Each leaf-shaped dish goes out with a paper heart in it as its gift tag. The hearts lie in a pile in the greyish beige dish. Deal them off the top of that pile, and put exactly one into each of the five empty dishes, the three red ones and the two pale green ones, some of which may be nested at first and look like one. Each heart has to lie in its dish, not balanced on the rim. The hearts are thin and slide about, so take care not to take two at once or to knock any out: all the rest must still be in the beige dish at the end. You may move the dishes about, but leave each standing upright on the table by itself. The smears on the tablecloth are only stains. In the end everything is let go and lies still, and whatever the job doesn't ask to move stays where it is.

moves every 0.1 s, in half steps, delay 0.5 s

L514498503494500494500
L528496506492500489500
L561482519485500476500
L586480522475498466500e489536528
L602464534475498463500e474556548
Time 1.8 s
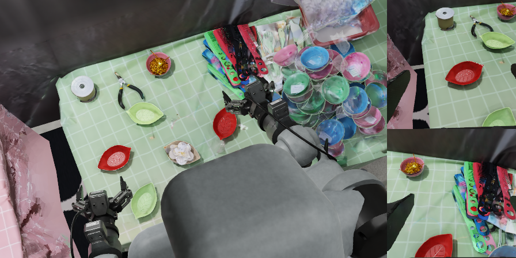C574 R531815375465558574590498544101e602760240 L438815309483559579598500521100e465738165

L610464534472502463500
L599466534475500466500
L596478520469504469500e313548624
L579482515475506477500e378540607
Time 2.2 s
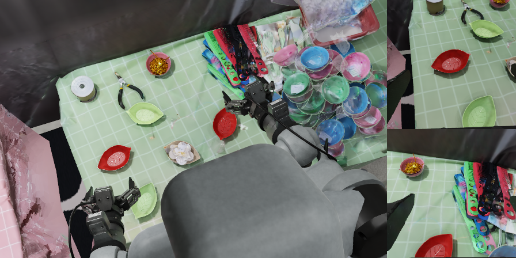C574 R531815375465558574590498544101e602760240 L447816309491571570597490523100e464741168

L554486512483504486500e433530580
L521488513496502496500
L504496504
hold
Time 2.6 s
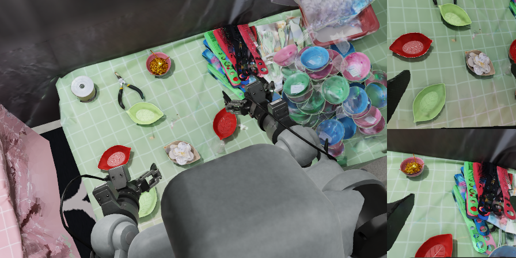C574 R531815375465558574590498544101e602760240 L465812314508582557591470530100e446750179

hold
hold
L507514507499502501500
L511528514496502501500
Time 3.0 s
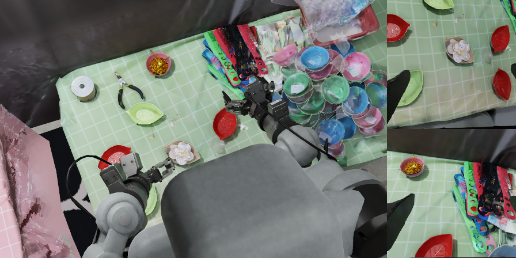C574 R531815375465558574590498544101e602760240 L473810316517586548588465532100e433755193

L522562531490502504500e493534569
L532586544484502507500e495546598
L539602551479506510490
L545606557474506511490
L544608558467506513473e533544653
L542608557463508514478e522526673
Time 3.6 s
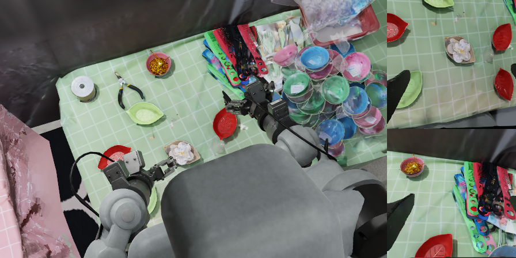C574 R531815375465558574590498544101e602760240 L475814318516587546589467532100e434758197

L525596554462510518466
L522586543460510517477
L508562528473506513486e507484620
L494542514487504510500e487482572
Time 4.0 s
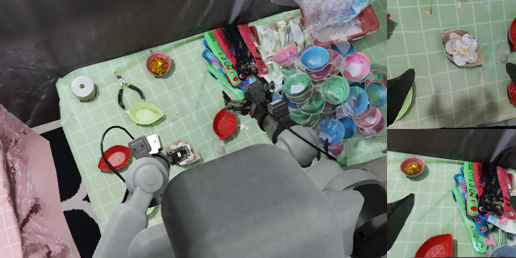C574 R531815375465558574590498544101e602760240 L483833327511595530592478533089e439768220

L492522503494502506500
L496508499
hold
hold
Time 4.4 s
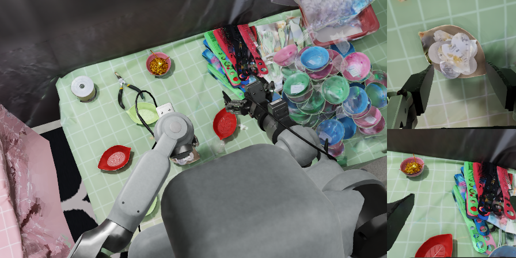C574 R531815375465558574590498544101e602760240 L491851336504600504595495531054e444771251

hold
L500506500501502499500
L497512497501502496500
L492518494e465484515
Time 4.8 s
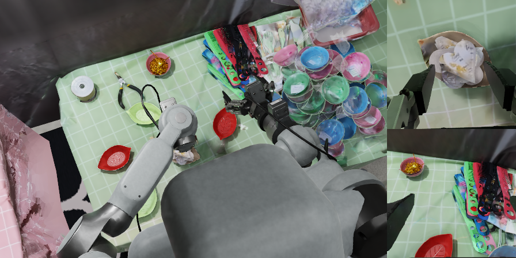C574 R531815375465558574590498544101e602760240 L489855337500600500595500530053e443769259

L492518494e463480525
L490512501
L496508501
L497506500500500503495e477484525
L500502503501500501495e470478532
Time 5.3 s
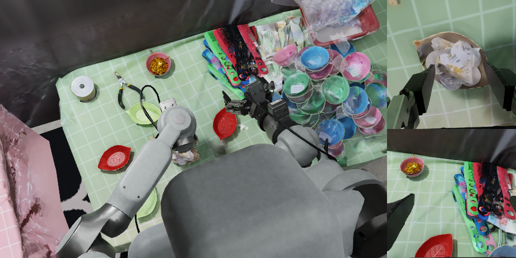C574 R531815375465558574590498544101e602760240 L490857336503600500595497530053e442768259

L496500504501504501495
L499500501499502501495
L501500501499500501495e490488518
L501500501500500500495e487488515
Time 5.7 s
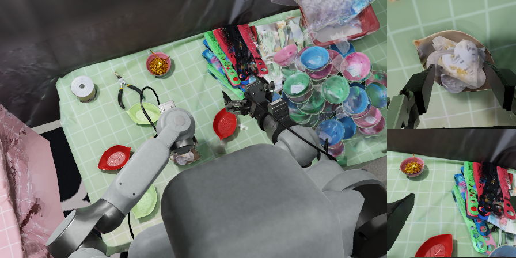C574 R531815375465558574590498544101e602760240 L490859336503600500595498530052e437766262

L494500503501502501495
L494502500500500500495
L499500501500500500495
L499500499500500500495
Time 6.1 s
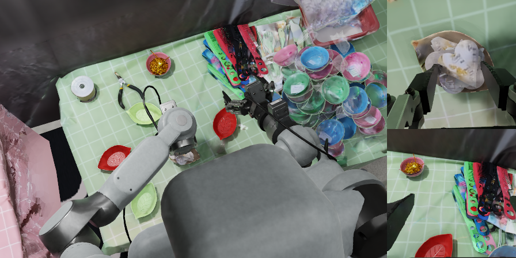C574 R531815375465558574590498544101e602760240 L490859336502600500596498529046e434763266

L499502499500500500495
L499494499500500500508
L500488500
L501478501e476480521
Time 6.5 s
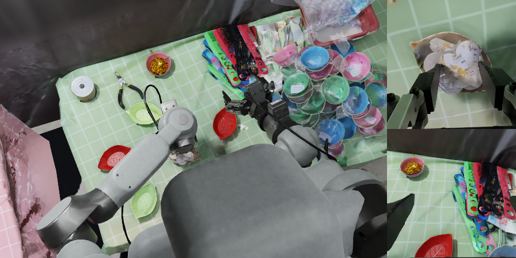C574 R531815375465558574590498544101e602760240 L490859337502600500596498529041e433762268

L500470503e467472530
L493472507
L499478504
L501488501e486484517
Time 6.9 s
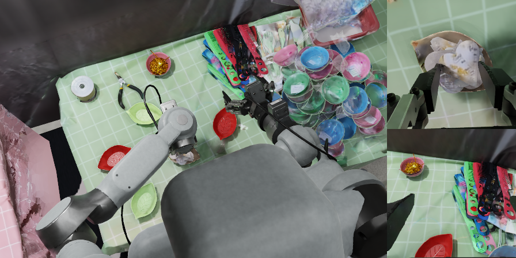C574 R531815375465558574590498544101e602760240 L490858336502600500596498529041e432761268

L501494501e487484515
L494498503
hold
hold
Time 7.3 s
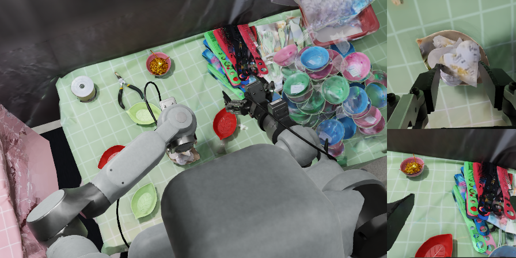C574 R531815375465558574590498544101e602760240 L490854336502600500596498529041e428758271

hold
hold
L508492497501504499500
L514484494504510499500
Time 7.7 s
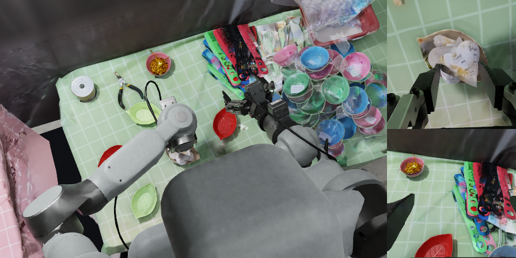C574 R531815375465558574590498544101e602760240 L490853337502600500596498529041e426756273

L551484483511526494500e483482514
L584490474516540490500e489482520
L602498461516544493500
L608504458514540494500
L619508455516538493500
L616512452516538493500
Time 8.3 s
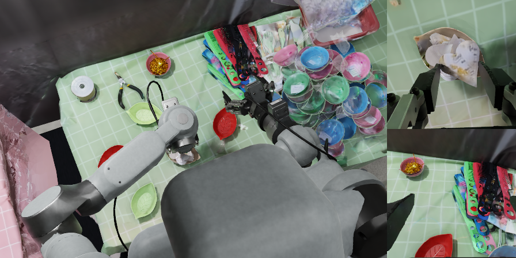C574 R531815375465558574590498544101e602760240 L493851336503600503597496523041e426756273

L606522454516538496500e541506524
L595530459517536497500e544504527
L558544476511526500500
L530552485507518501500
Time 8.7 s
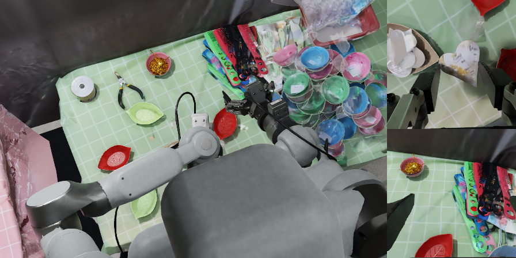C574 R531815375465558574590498544101e602760240 L510850331509599511600491497041e427755276

L507542496504508501500
L500530494
L500514500
L503504500
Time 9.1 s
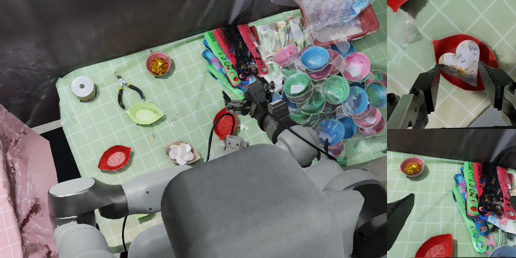C574 R531815375465558574590498544101e602760240 L533855323518596521594489468041e435757280

L506500500
hold
hold
hold
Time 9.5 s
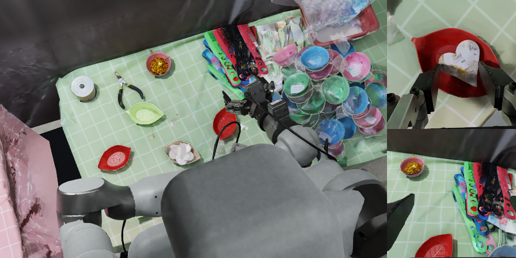C574 R531815375465558574590498544101e602760240 L535862322519596522592490463041e438758280

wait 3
L500500500500500500514
L500500500500500500508
L500500500500500500505
hold
hold
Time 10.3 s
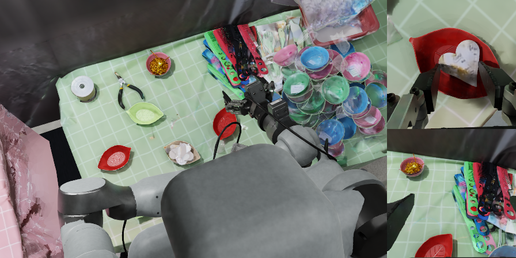C574 R531815375465558574590498544101e602760240 L536862321519596522592490463041e439758280

hold
L499484501
L496468501
L462452515493506507500
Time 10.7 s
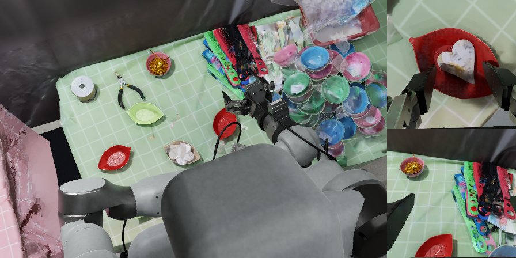C574 R531815375465558574590498544101e602760240 L536862321519596522592490463050e439758280

L426448531489510514500
L398456559490510516495
L388472557490510513495e443424556
L378486559490510513495e446416556
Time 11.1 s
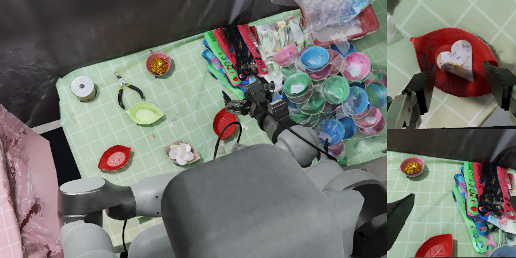C574 R531815375465558574590498544101e602760240 L536860321519596522592490463050e438757281

L370494559489512517500
L384502550487510515495
L395506548490510516500
L429516534494508511500
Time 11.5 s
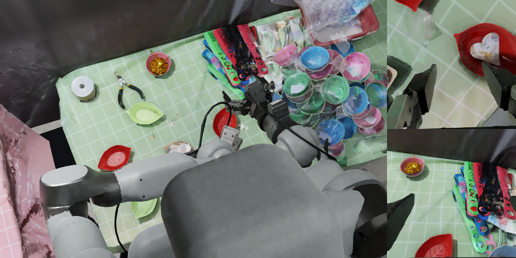C574 R531815375465558574590498544101e602760240 L521852326512599512590494457048e431749287

L457522520497504508500e521458538
L483516503e517478523
L490502504
L496500501
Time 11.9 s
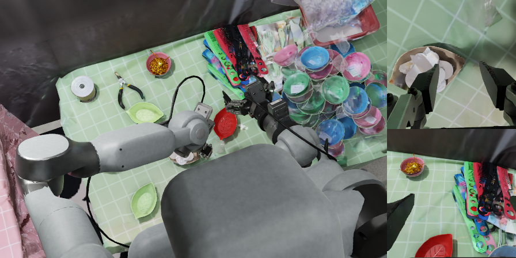C574 R531815375465558574590498544101e602760240 L500852335505600502587497450043e424733298

L499500501
hold
hold
hold
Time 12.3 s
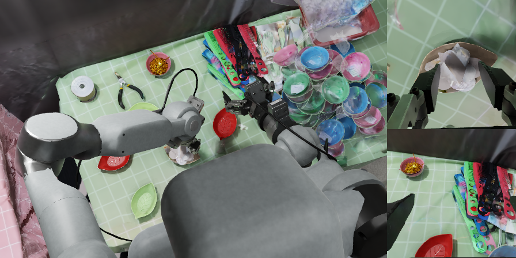C574 R531815375465558574590498544101e602760240 L493855338500600499585500448041e427724306

L501504501501486499500
L503508500500472497500
L501512499497466497500e501510496
L500512503499466499500e504508499
L497514506501482501500
L501518499
L503514497
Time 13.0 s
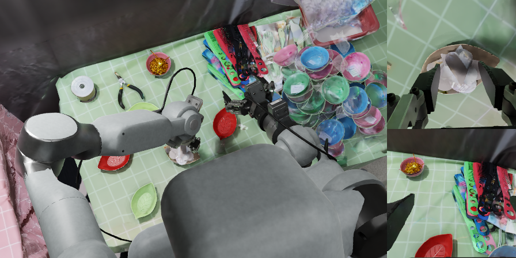C574 R531815375465558574590498544101e602760240 L493855339500600500589500454041e427724306

L500510497
L497506500500500500495
L496504501500500500495e504490507
L494502500500500500495e503488508
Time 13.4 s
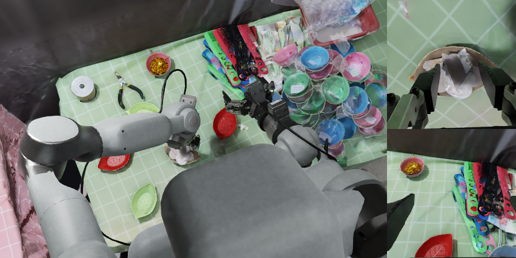C574 R531815375465558574590498544101e602760240 L493858339501600500595499470041e427726305

L492500503500500500495
L496500501500500500495
L496500501500500500495
L494500500500500500495
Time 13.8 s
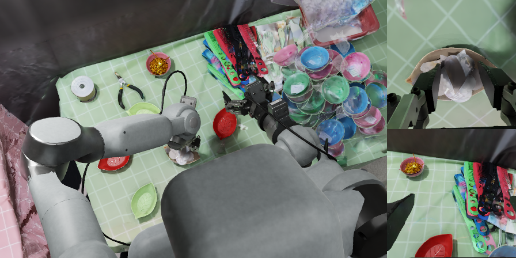C574 R531815375465558574590498544101e602760240 L493859339501600500595498470039e428727305

L494500500500500500495
L494500500499500501495
L497500500499500501495
L499492501500500500508
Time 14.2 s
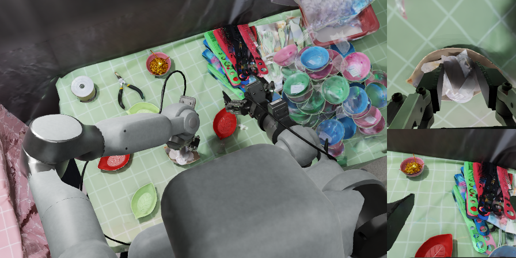C574 R531815375465558574590498544101e602760240 L492859339502600500595498470033e428726306

L503482500
L500470500
L500462500
L500464500
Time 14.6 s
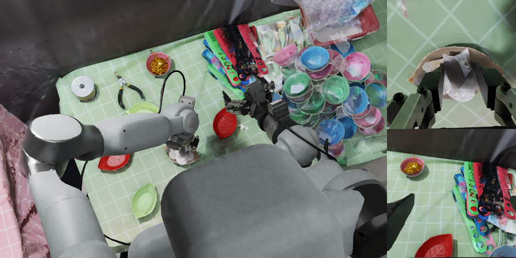C574 R531815375465558574590498544101e602760240 L492859339501600499595498470032e428726306

L503468500
L501482499
L501494499
L500500497
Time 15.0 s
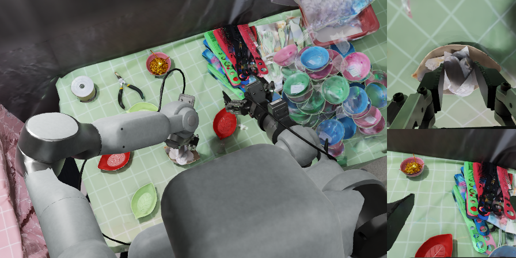C574 R531815375465558574590498544101e602760240 L491856339501600499595499470032e427724306

hold
hold
hold
hold
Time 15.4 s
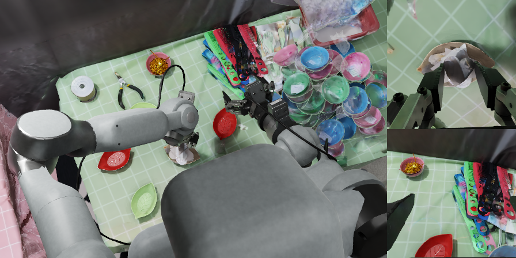C574 R531815375465558574590498544101e602760240 L492851339502600499595498470032e425721306

hold
hold
hold
hold
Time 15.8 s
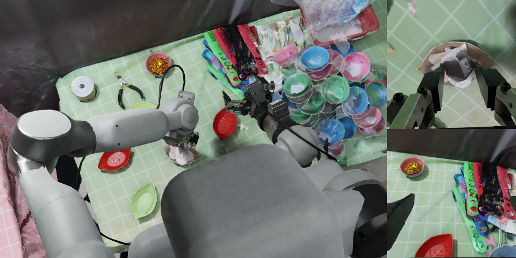C574 R531815375465558574590498544101e602759240 L492851339502600499595498470032e424721306

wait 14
R511494503 L503492503503504500500
R523488509 L506484506506510497500
R551474517 L521484518517530494500
R571464523e554474514 L534490526525544494500
R588456532e564466519 L555500527527550496500
R590454532 L566506536530554496500
R582458529 L578516544533556499500
R573462526 L576528551534552503500
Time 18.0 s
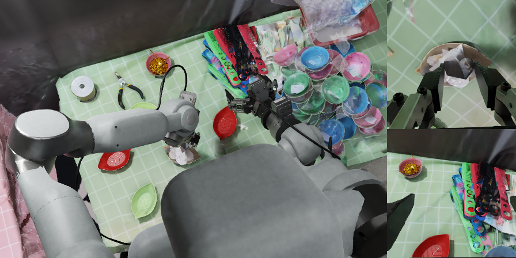C574 R534814376465558573590499544101e604758241 L493849341503600503593498463032e424720306

R551474517 L579540548528542506500
R534484511e534474511 L571552543523534506500e554576483
R514494503e531476511 L558550536511518503500e530596459
R507500499 L542546523
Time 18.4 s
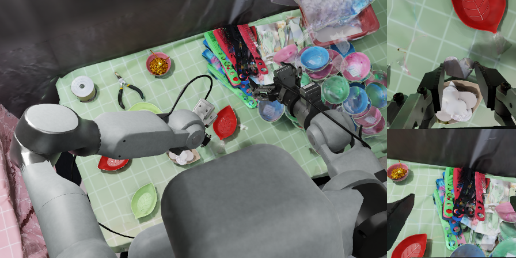C574 R550805382465558573590499544101e615753243 L505849348512597522573507432032e429719309

R500504497 L531528520
L524518513
Re516488507 L511508506
Re516488507 L506502503
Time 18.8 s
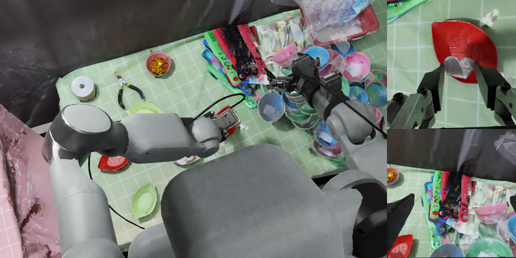C574 R558800385465558574590499544101e620749245 L520855358517592536550523417032e440725311

R500502497
hold
hold
hold
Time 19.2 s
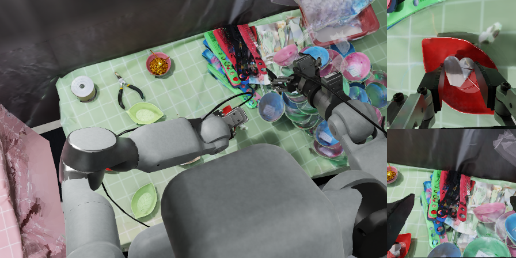C574 R559800385465558574590499544101e622747246 L526862361517592536550523417032e443740303

hold
hold
hold
hold
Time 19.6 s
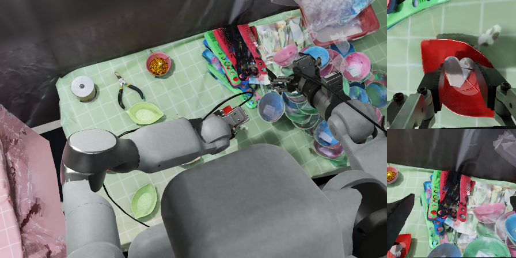C574 R559800385465558574590498544101e623746247 L526862361518592536550523417032e444741302

hold
hold
L500500500500500500514
L500500500500500500507
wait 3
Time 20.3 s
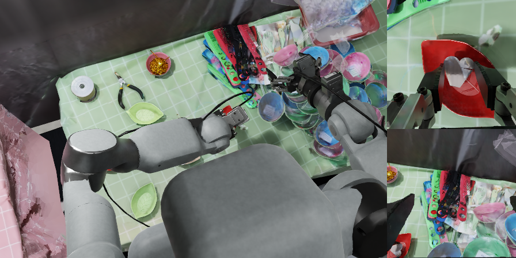C574 R559800385465558574590498544101e624746247 L526862361517592536550523417032e444741302

hold
L499486499
L497470500
L469456480490504507500
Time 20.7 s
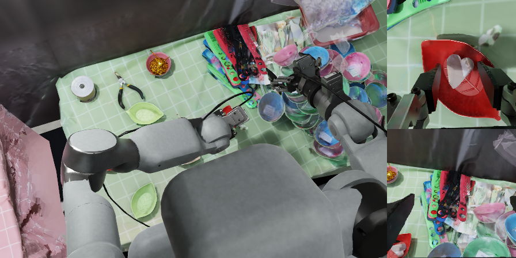C574 R559800385465558574590498544101e624746247 L526862361518592536550523417040e444741302

L442448459480508514500
L422458447477510514506
L411474439477512514506
L394492433477512517509e470408535
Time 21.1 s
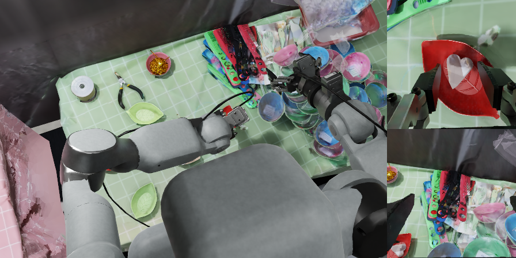C574 R559800385465558574590498544101e624746247 L527860361517592536550523417040e443739303

L394496433479512515506
L407504440479512515507
L417512444477510514505e501452518
L449518469486506508500
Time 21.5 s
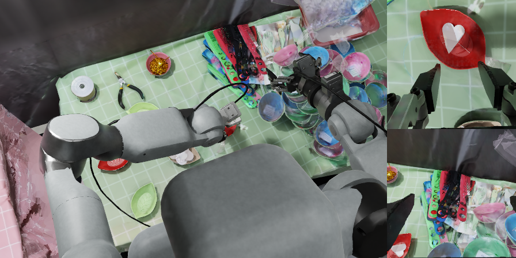C574 R559800385465558574590498544101e624746247 L515852352512597522545514412042e435728308

L470522490494502506500
L492514497
L497506497e508494506
Le506492506
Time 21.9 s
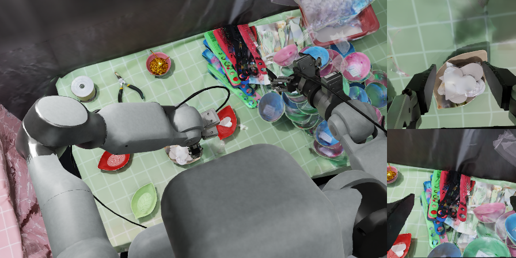C574 R559800385465558574590498544101e624746247 L497852338503600504536503407051e431714312

L496500501
L496500501
hold
hold
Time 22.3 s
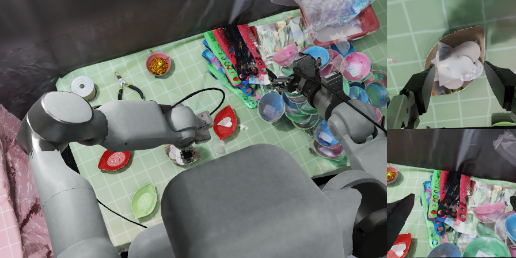C574 R559800385465558574590498544101e624746247 L492855335500600500534500406053e433712314

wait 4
L496506501
L492510503499500499500
L489512503
L487512501497498500500
L493514499e510500504
L496518499e513504504
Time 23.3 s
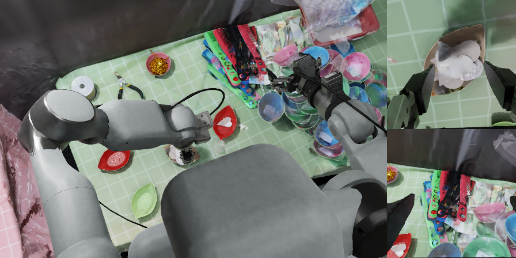C574 R559800385465558574590498544101e624746247 L492856335500600500534500406053e434712314

L499514499
L500510497
L504506496499502499496
L504504493
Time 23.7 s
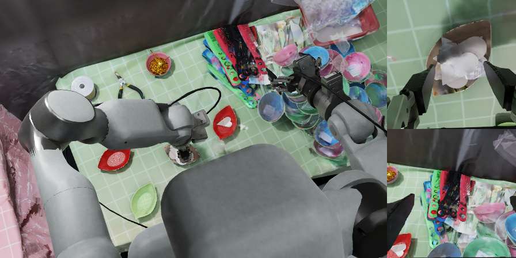C574 R559800385465558574590498544101e624746247 L490858336500600498535498406053e434712314

L504502493500500500495
L506500492500500500495
L504500490500500500495
L504500493500500500495
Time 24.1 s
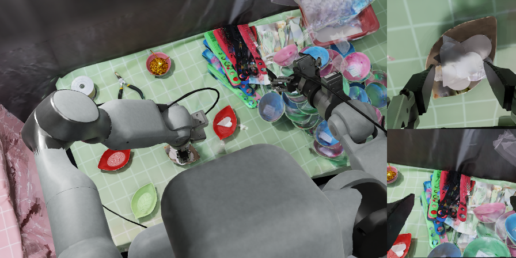C574 R559800385465558574590498544101e624746247 L489860336500600498535498406052e435713315

L503502494499500499495
L503502494499500499495
L500502497500500500495
L500500497500500500495
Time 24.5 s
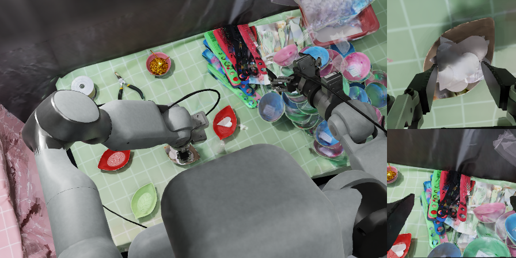C574 R559800385465558574590498544101e624746247 L490860336500600499535499406047e435713315

L500500497500500500508
L501494499
L500486500
L501478501
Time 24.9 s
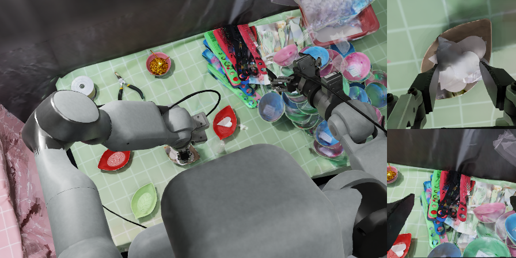C574 R559800385465558574590498544101e624746247 L490860335501600498535498406044e435713314

L500472503
L501472501
L501476501e501474507
L501486501e504480507
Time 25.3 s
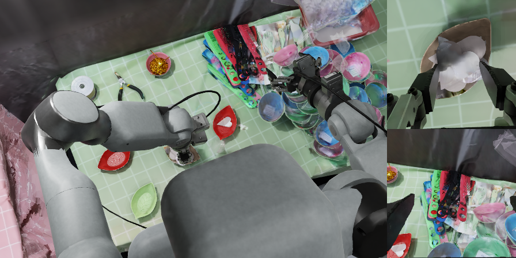C574 R559800385465558574590498544101e624746247 L490860335500600498535498406043e435713314

L500494503
hold
hold
hold
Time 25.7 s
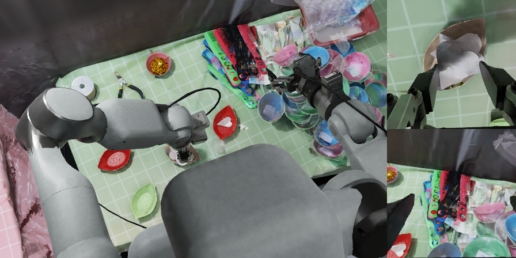C574 R559800385465558574590498544101e624746247 L490855335501600498535498406043e433709315

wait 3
L497494503500494500500
L494486506500488500500
L482486524500468500500
L472488539500452500500
L456496558501442501500e475508486
L449500568501438501500e484506490
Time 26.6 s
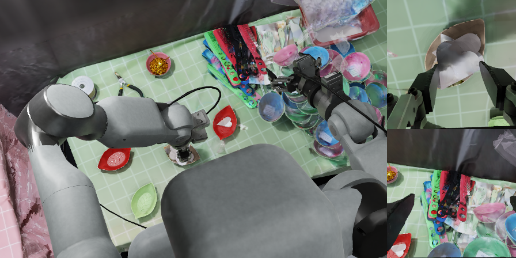C574 R559800385465558574590498544101e624746247 L490853335500600498536498407043e433707315

L437504579501438501500
L432506585501438501500
L433512580501438501500
L437516579501436501500
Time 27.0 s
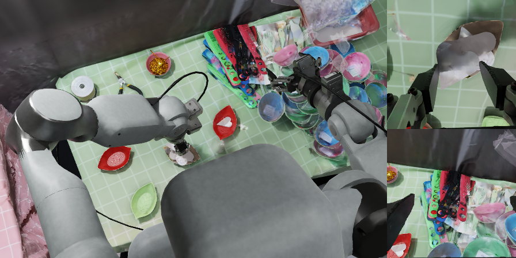C574 R559800385465558574590498544101e624746247 L486851340500600498558498419043e429708313

L445524566501440501500e513530496
L452530556501446501500e520532497
L469538537501464501500
L479544521501476501500
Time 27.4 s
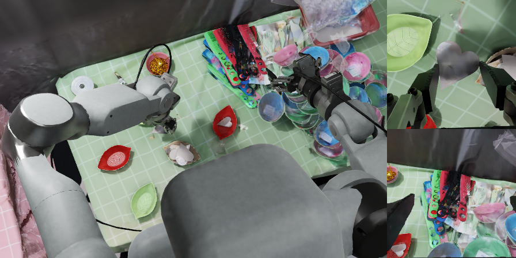C574 R559800385465558574590498544101e624746247 L474852354500600498588499452043e426712311

L493536507500488500500
L497526503
L497514503
L496506499
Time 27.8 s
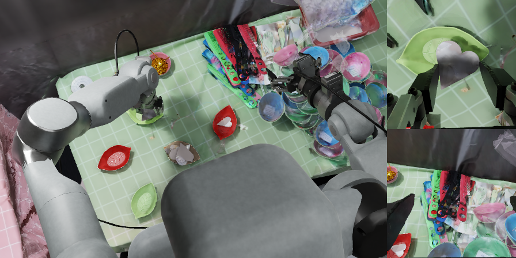C574 R559800385465558574590498544101e624746247 L465856366501600499599499490043e429718310

hold
hold
hold
hold
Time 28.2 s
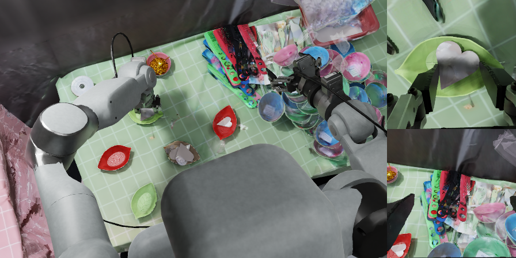C574 R559800385465558574590498544101e624746247 L463862368501600499600499497043e432723309

hold
L497502500500498500514
L499502499500498500508
hold
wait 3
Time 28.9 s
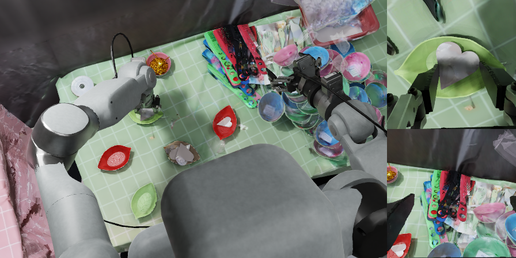C574 R559800385465558574590498544101e624746247 L463863368500600499600499497045e433724309

L501484499
L501468499500498500500
L524452476500474500500
L547448451503452500500
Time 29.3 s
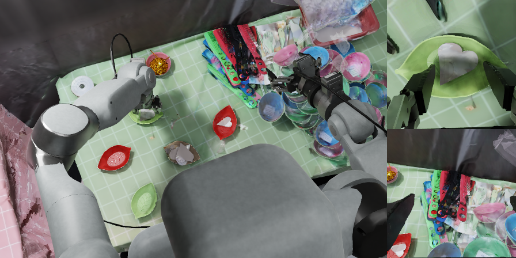C574 R559800385465558574590498544101e624746247 L463863368500600499600500498052e432724309

L578462417500448497500
L591476401499450496500
L594490393499450496504e473572439
L590498392499450496500e482594428
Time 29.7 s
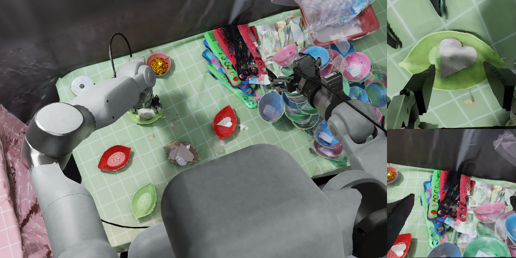C574 R559800385465558574590498544101e624746247 L463859367500600499600500504052e429722308

L587508403497450492500
L572512423497454494500
L540516455499472499500e514554463
L523520477499490499500e513544468
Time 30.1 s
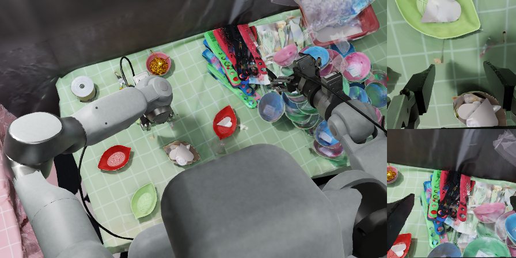C574 R559800385465558574590498544101e624746247 L474852353498600501591501542052e421723303

L513514493
L503506500
L503500503
hold
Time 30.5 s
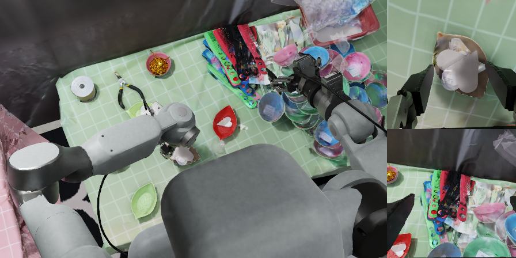C574 R559800385465558574590498544101e624746247 L487854336499600500571500570055e420737292

hold
hold
L506508500497500503500
L508514497494502506500
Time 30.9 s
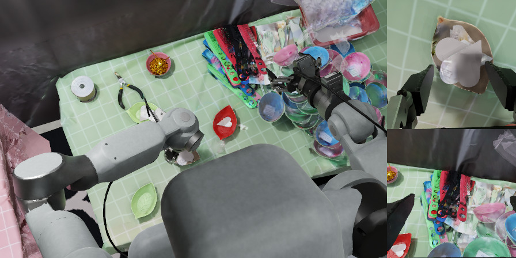C574 R559800385465558574590498544101e624746247 L489856334500600500569500572055e422742289

L506518497
L500520497
L497516497e506516489
L500510497e504514487
L504504499
L503502503
L504500504500500500495
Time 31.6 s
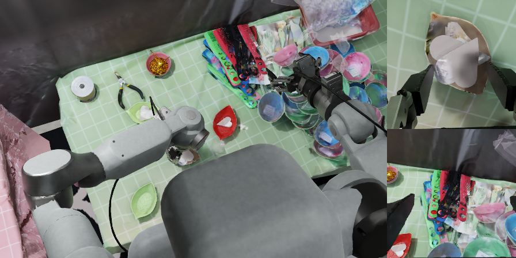C574 R559800385465558574590498544101e624746247 L491859334498600498570503572055e426743290

L503500503500500500495
L501500501500500500495
L501500501500500500495
L500500500500500500495
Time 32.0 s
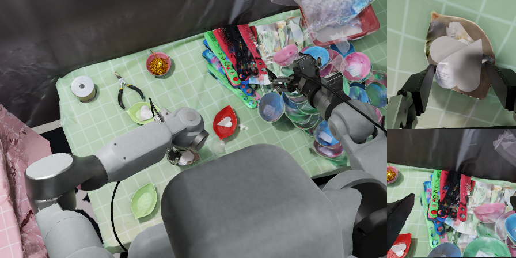C574 R559800385465558574590498544101e624746247 L491860334498600497570503572055e427745289

L500500500500500500495
L500500500500500500495
L500500500500500500495
L500494500500500500508
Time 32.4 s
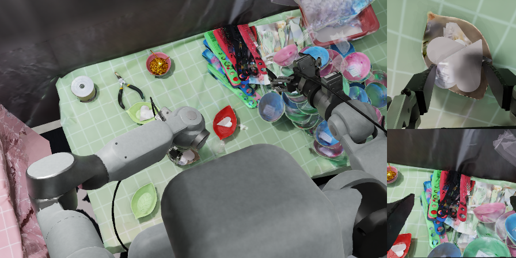C574 R559800385465558574590498544101e624746247 L491860334498600497570503572051e427745289

L500488500
L499478501
L497470503
L499472504
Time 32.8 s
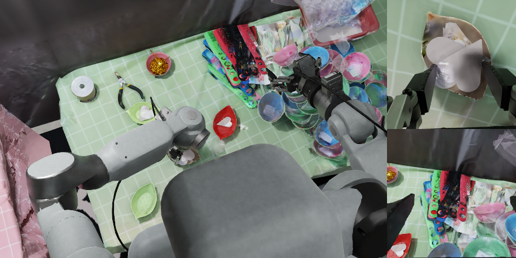C574 R559800385465558574590498544101e624746247 L491860334498600497569503572049e427745289

L500476503
L499486501
L499494501
hold
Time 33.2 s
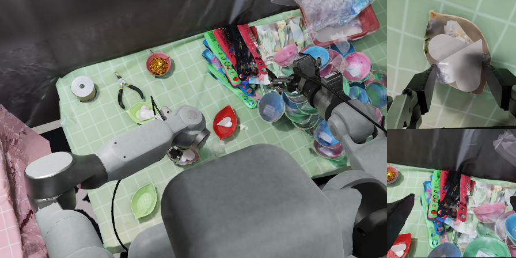C574 R559800385465558574590498544101e624746247 L491858334498600497570504572049e426744290

hold
hold
hold
hold
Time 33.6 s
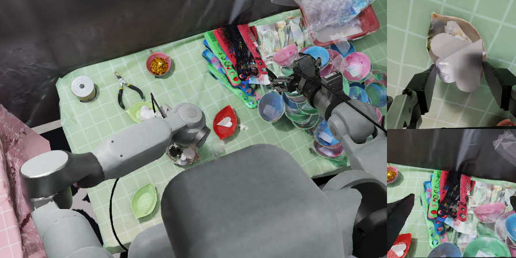C574 R559800385465558574590498544101e624746247 L491854334498600497570503572049e425743290

L493492493500508500500
L486484486500514500500
L456486453501530499500
L431492422501544496500
L414502396500548497500
L416504392500546497500
L423510396499544499500e427472420
L425516405500542500500e438476421
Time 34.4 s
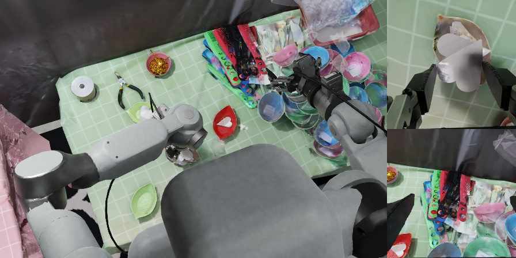C574 R559800385465558574590498544101e624746247 L489852332498600498575503566049e420741288

L451528425500532497500
L465538442499526499500
L482536470499516499500
L490530484
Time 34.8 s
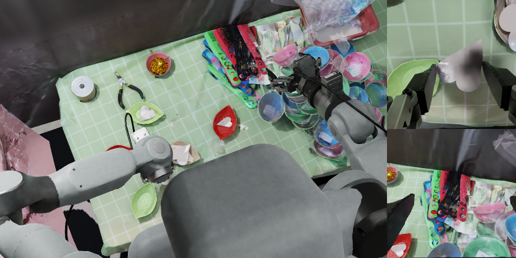C574 R559800385465558574590498544101e624746247 L471852314499600500593501538049e403733277

L496516496
L500508497
L501504499
hold
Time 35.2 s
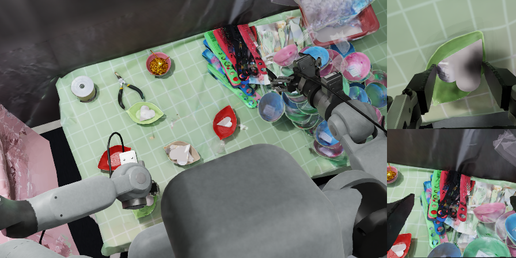C574 R559800385465558574590498544101e624746247 L462858302501600501599499516049e395730267

L503502497
L503502497
hold
hold
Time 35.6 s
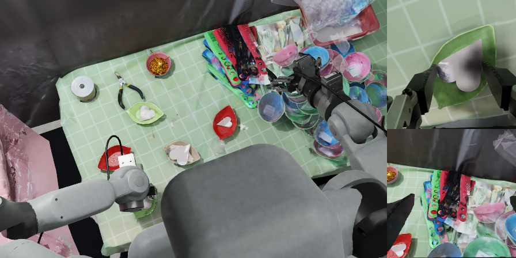C574 R559800385465558574590498544101e624746247 L461860301501600500599499515049e396730267

hold
hold
L500500500500500500514
L500500500500500500507
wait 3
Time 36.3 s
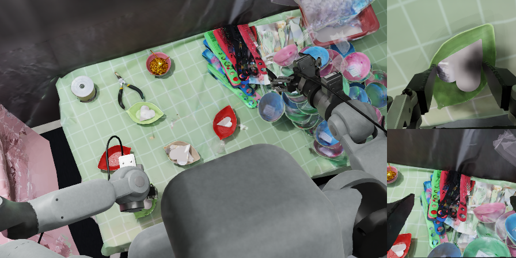C574 R559800385465558574590498544101e624746247 L461861301501600500599499515049e396730267

hold
L501484501
L503470503
L525456534500510500500
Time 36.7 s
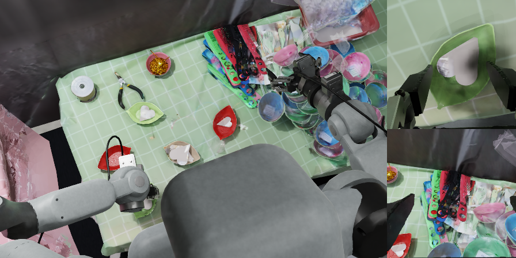C574 R559800385465558574590498544101e624746247 L461861301501600500599499515057e396730267

L545452562500518500500
L569464592504520499500
L570484599503520500500e555522567
L572498601501520501505e566526570
L570504602501516501505
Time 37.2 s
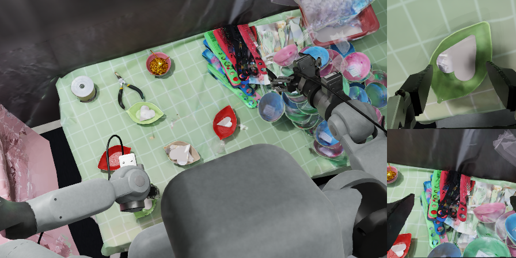C574 R559800385465558574590498544101e624746247 L462857301500600499599500514057e396730268

L560510589500516500505
L551516582503516500500
L525522551501510501500
L510524524e530492530
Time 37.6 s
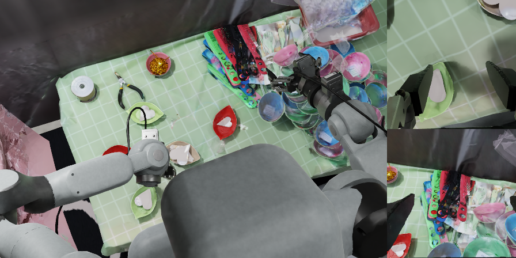C574 R559800385465558574590498544101e624746247 L475852317500600499600500498057e404731280

L494516508e513488518
L494504506
L497498503
hold
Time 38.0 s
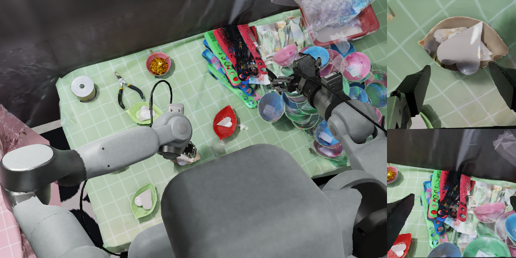C574 R559800385465558574590498544101e624746247 L488854333501600500599499486062e417734292

hold
L497506503500500497500
L496514504500498494500
L490520504
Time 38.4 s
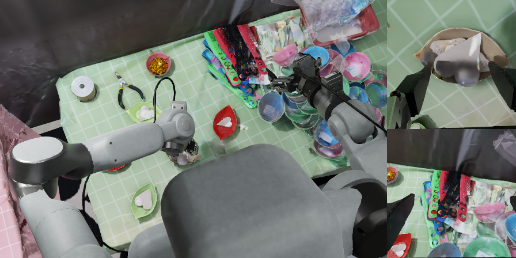C574 R559800385465558574590498544101e624746247 L488857335500600499599500485062e421734296

L492522500e507494510
L497516497e510490516
L496508501
L497504503500500500495
L499502501500500500495
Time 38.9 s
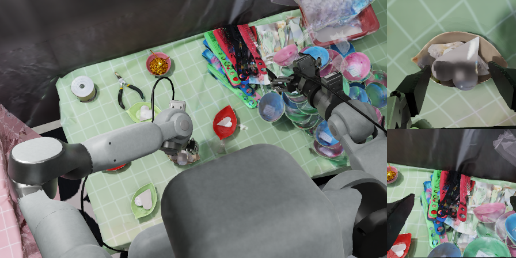C574 R559800385465558574590498544101e624746247 L489858336503600500599497485062e421734296

L499500501500500500495
L499500501500500500495
L499500501500500500495
L499500501500500500495
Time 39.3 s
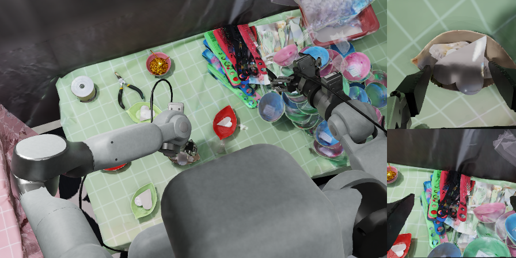C574 R559800385465558574590498544101e624746247 L488861335503600499599497486062e422733297

L499500501500500500495
L500500500500500500495
L500498500501500501508
L500492500
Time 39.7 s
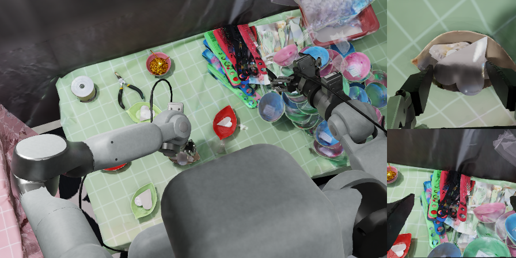C574 R559800385465558574590498544101e624746247 L488861335503600499599497486056e422733297

L503486500
L500476500
L499470501
L500470500e490474513
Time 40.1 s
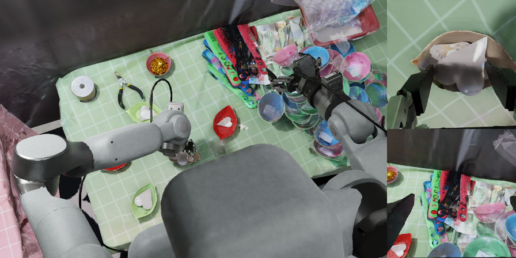C574 R559800385465558574590498544101e624746247 L488861335503600499599497486055e422733297

L501476499e494474514
L497486500
L501496499
hold
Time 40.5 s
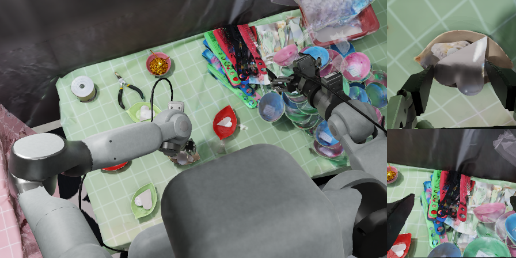C574 R559800385465558574590498544101e624746247 L488858335502600500599498486055e421731297

hold
L490492496500494500500
L480484497499488501500
L438484497499472501500
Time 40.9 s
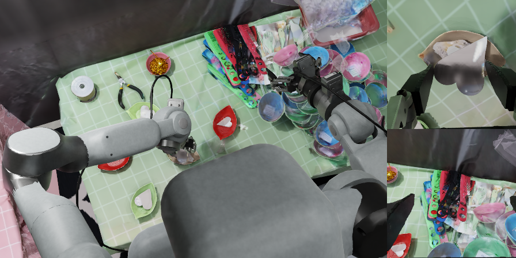C574 R559800385465558574590498544101e624746247 L488854336503600500599497486055e419728299

L404488500500460500500
L373498494499458501500
L374500495499462501500
L374504495501460501500
L371508495501460501500e447500426
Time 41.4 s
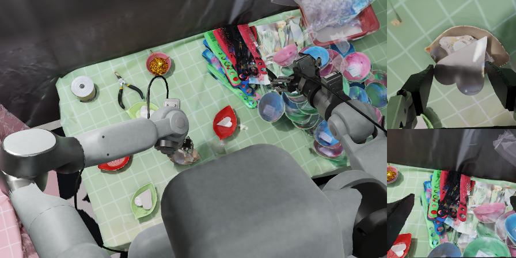C574 R559800385465558574590498544101e624746247 L485853335502600499600498493055e416727297

L385518492499460501500e462512433
L402528492499460501500
L445532495501476501500
L475532497501490501500
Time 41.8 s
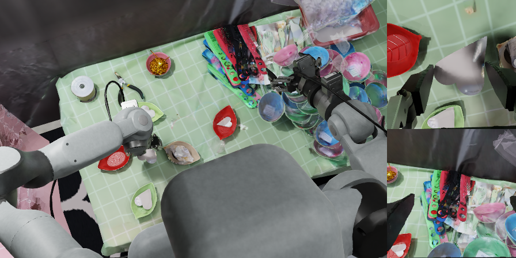C574 R559800385465558574590498544101e624746247 L461852334502600499598499521055e404724286

L497532497
L499532499
L497526497
L497522497
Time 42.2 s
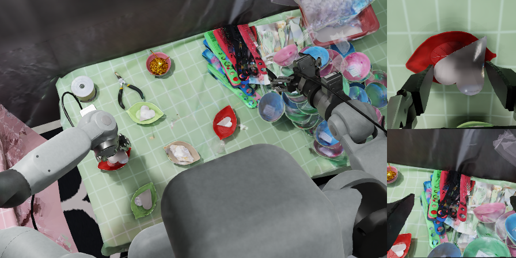C574 R559800385465558574590498544101e624746247 L440856333501600500589499546055e397724276

L499512499
L500506497
hold
hold
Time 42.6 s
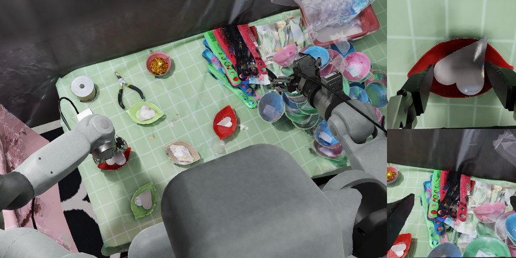C574 R559800385465558574590498544101e624746247 L438862333501600500588499548055e398727275

hold
hold
hold
hold
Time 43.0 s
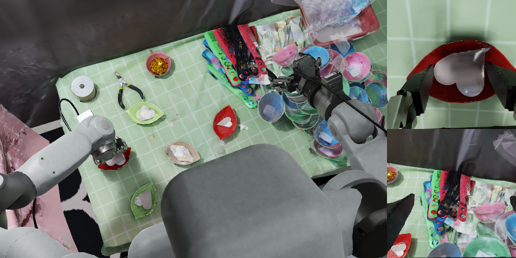C574 R559800385465558574590498544101e624746247 L438864333500600500587499548055e399728276

hold
hold
hold
L500500500500500500514
L500500500500500500506
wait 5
L500482500
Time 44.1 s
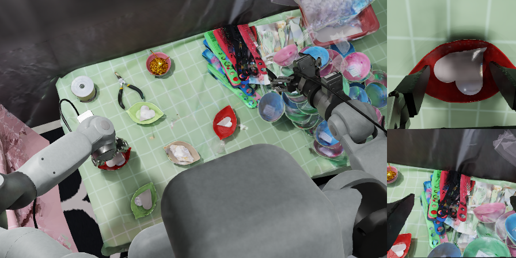C574 R559800385465558574590498544101e624746247 L438864333500600500588499548063e399728276

L500466500500502500500
L507424501514522497500
L516392501527542496500
L534374489530550496521
L550368482531552497521e447442412
L555366479530546499530e458452412
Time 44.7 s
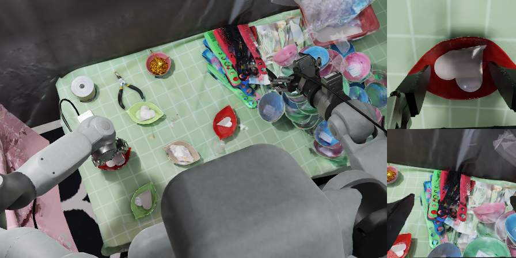C574 R559800385465558574590498544101e624746247 L438862332500600500588500548062e397726274

L557368480527538499519
L555364485524532502514
L551366483523528503506
L545380486517524503500
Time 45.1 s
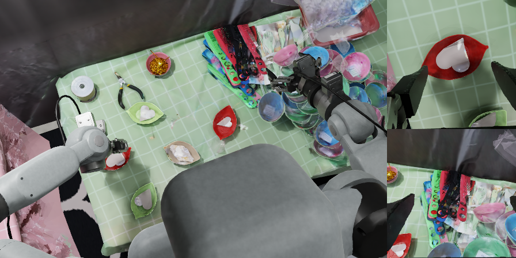C574 R559800385465558574590498544101e624746247 L440842333503598518598494520073e388715265

L538394487513518501500
L524422496510510501500
L516448499507504501500
L506474500
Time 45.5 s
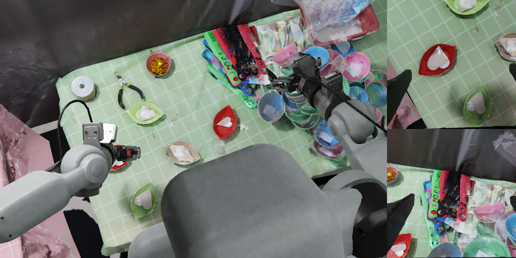C574 R559800385465558574590498544101e624746247 L450816329508594534600495492099e381705250

L501488501
L499496501
hold
hold
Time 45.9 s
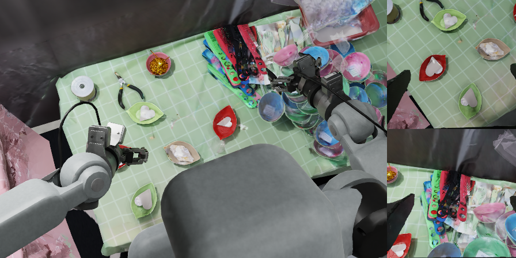C574 R559800385465558574590498544101e624746247 L456798327510591540598497481100e379699244

hold
hold
hold
hold
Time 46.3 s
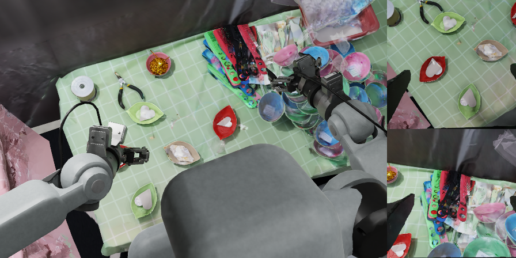C574 R559800385465558574590498544101e624746247 L457796327510591541598498480100e379699244

hold
hold
hold
hold
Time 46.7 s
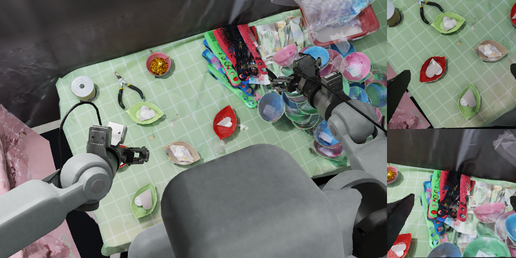C574 R559800385465558574590498544101e624746247 L456796327510591541598498480100e379699244

hold
hold
hold
hold
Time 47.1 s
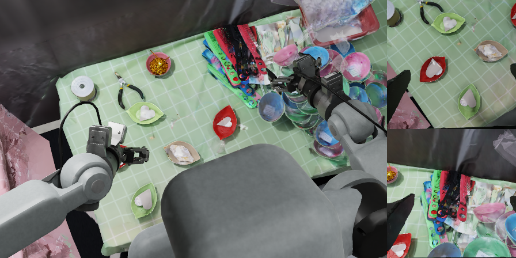C574 R559800385465558574590498544101e624746247 L456796327510591541598498480100e379699244

hold
hold
hold
hold
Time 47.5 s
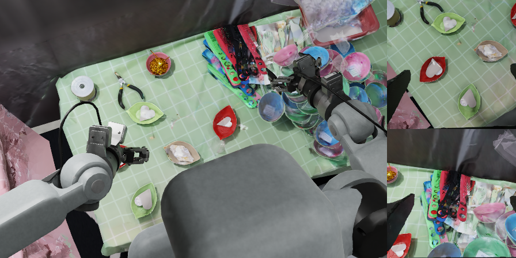C574 R559800385465558574590498544101e624746247 L456796327510591541598498480100e379699244

done
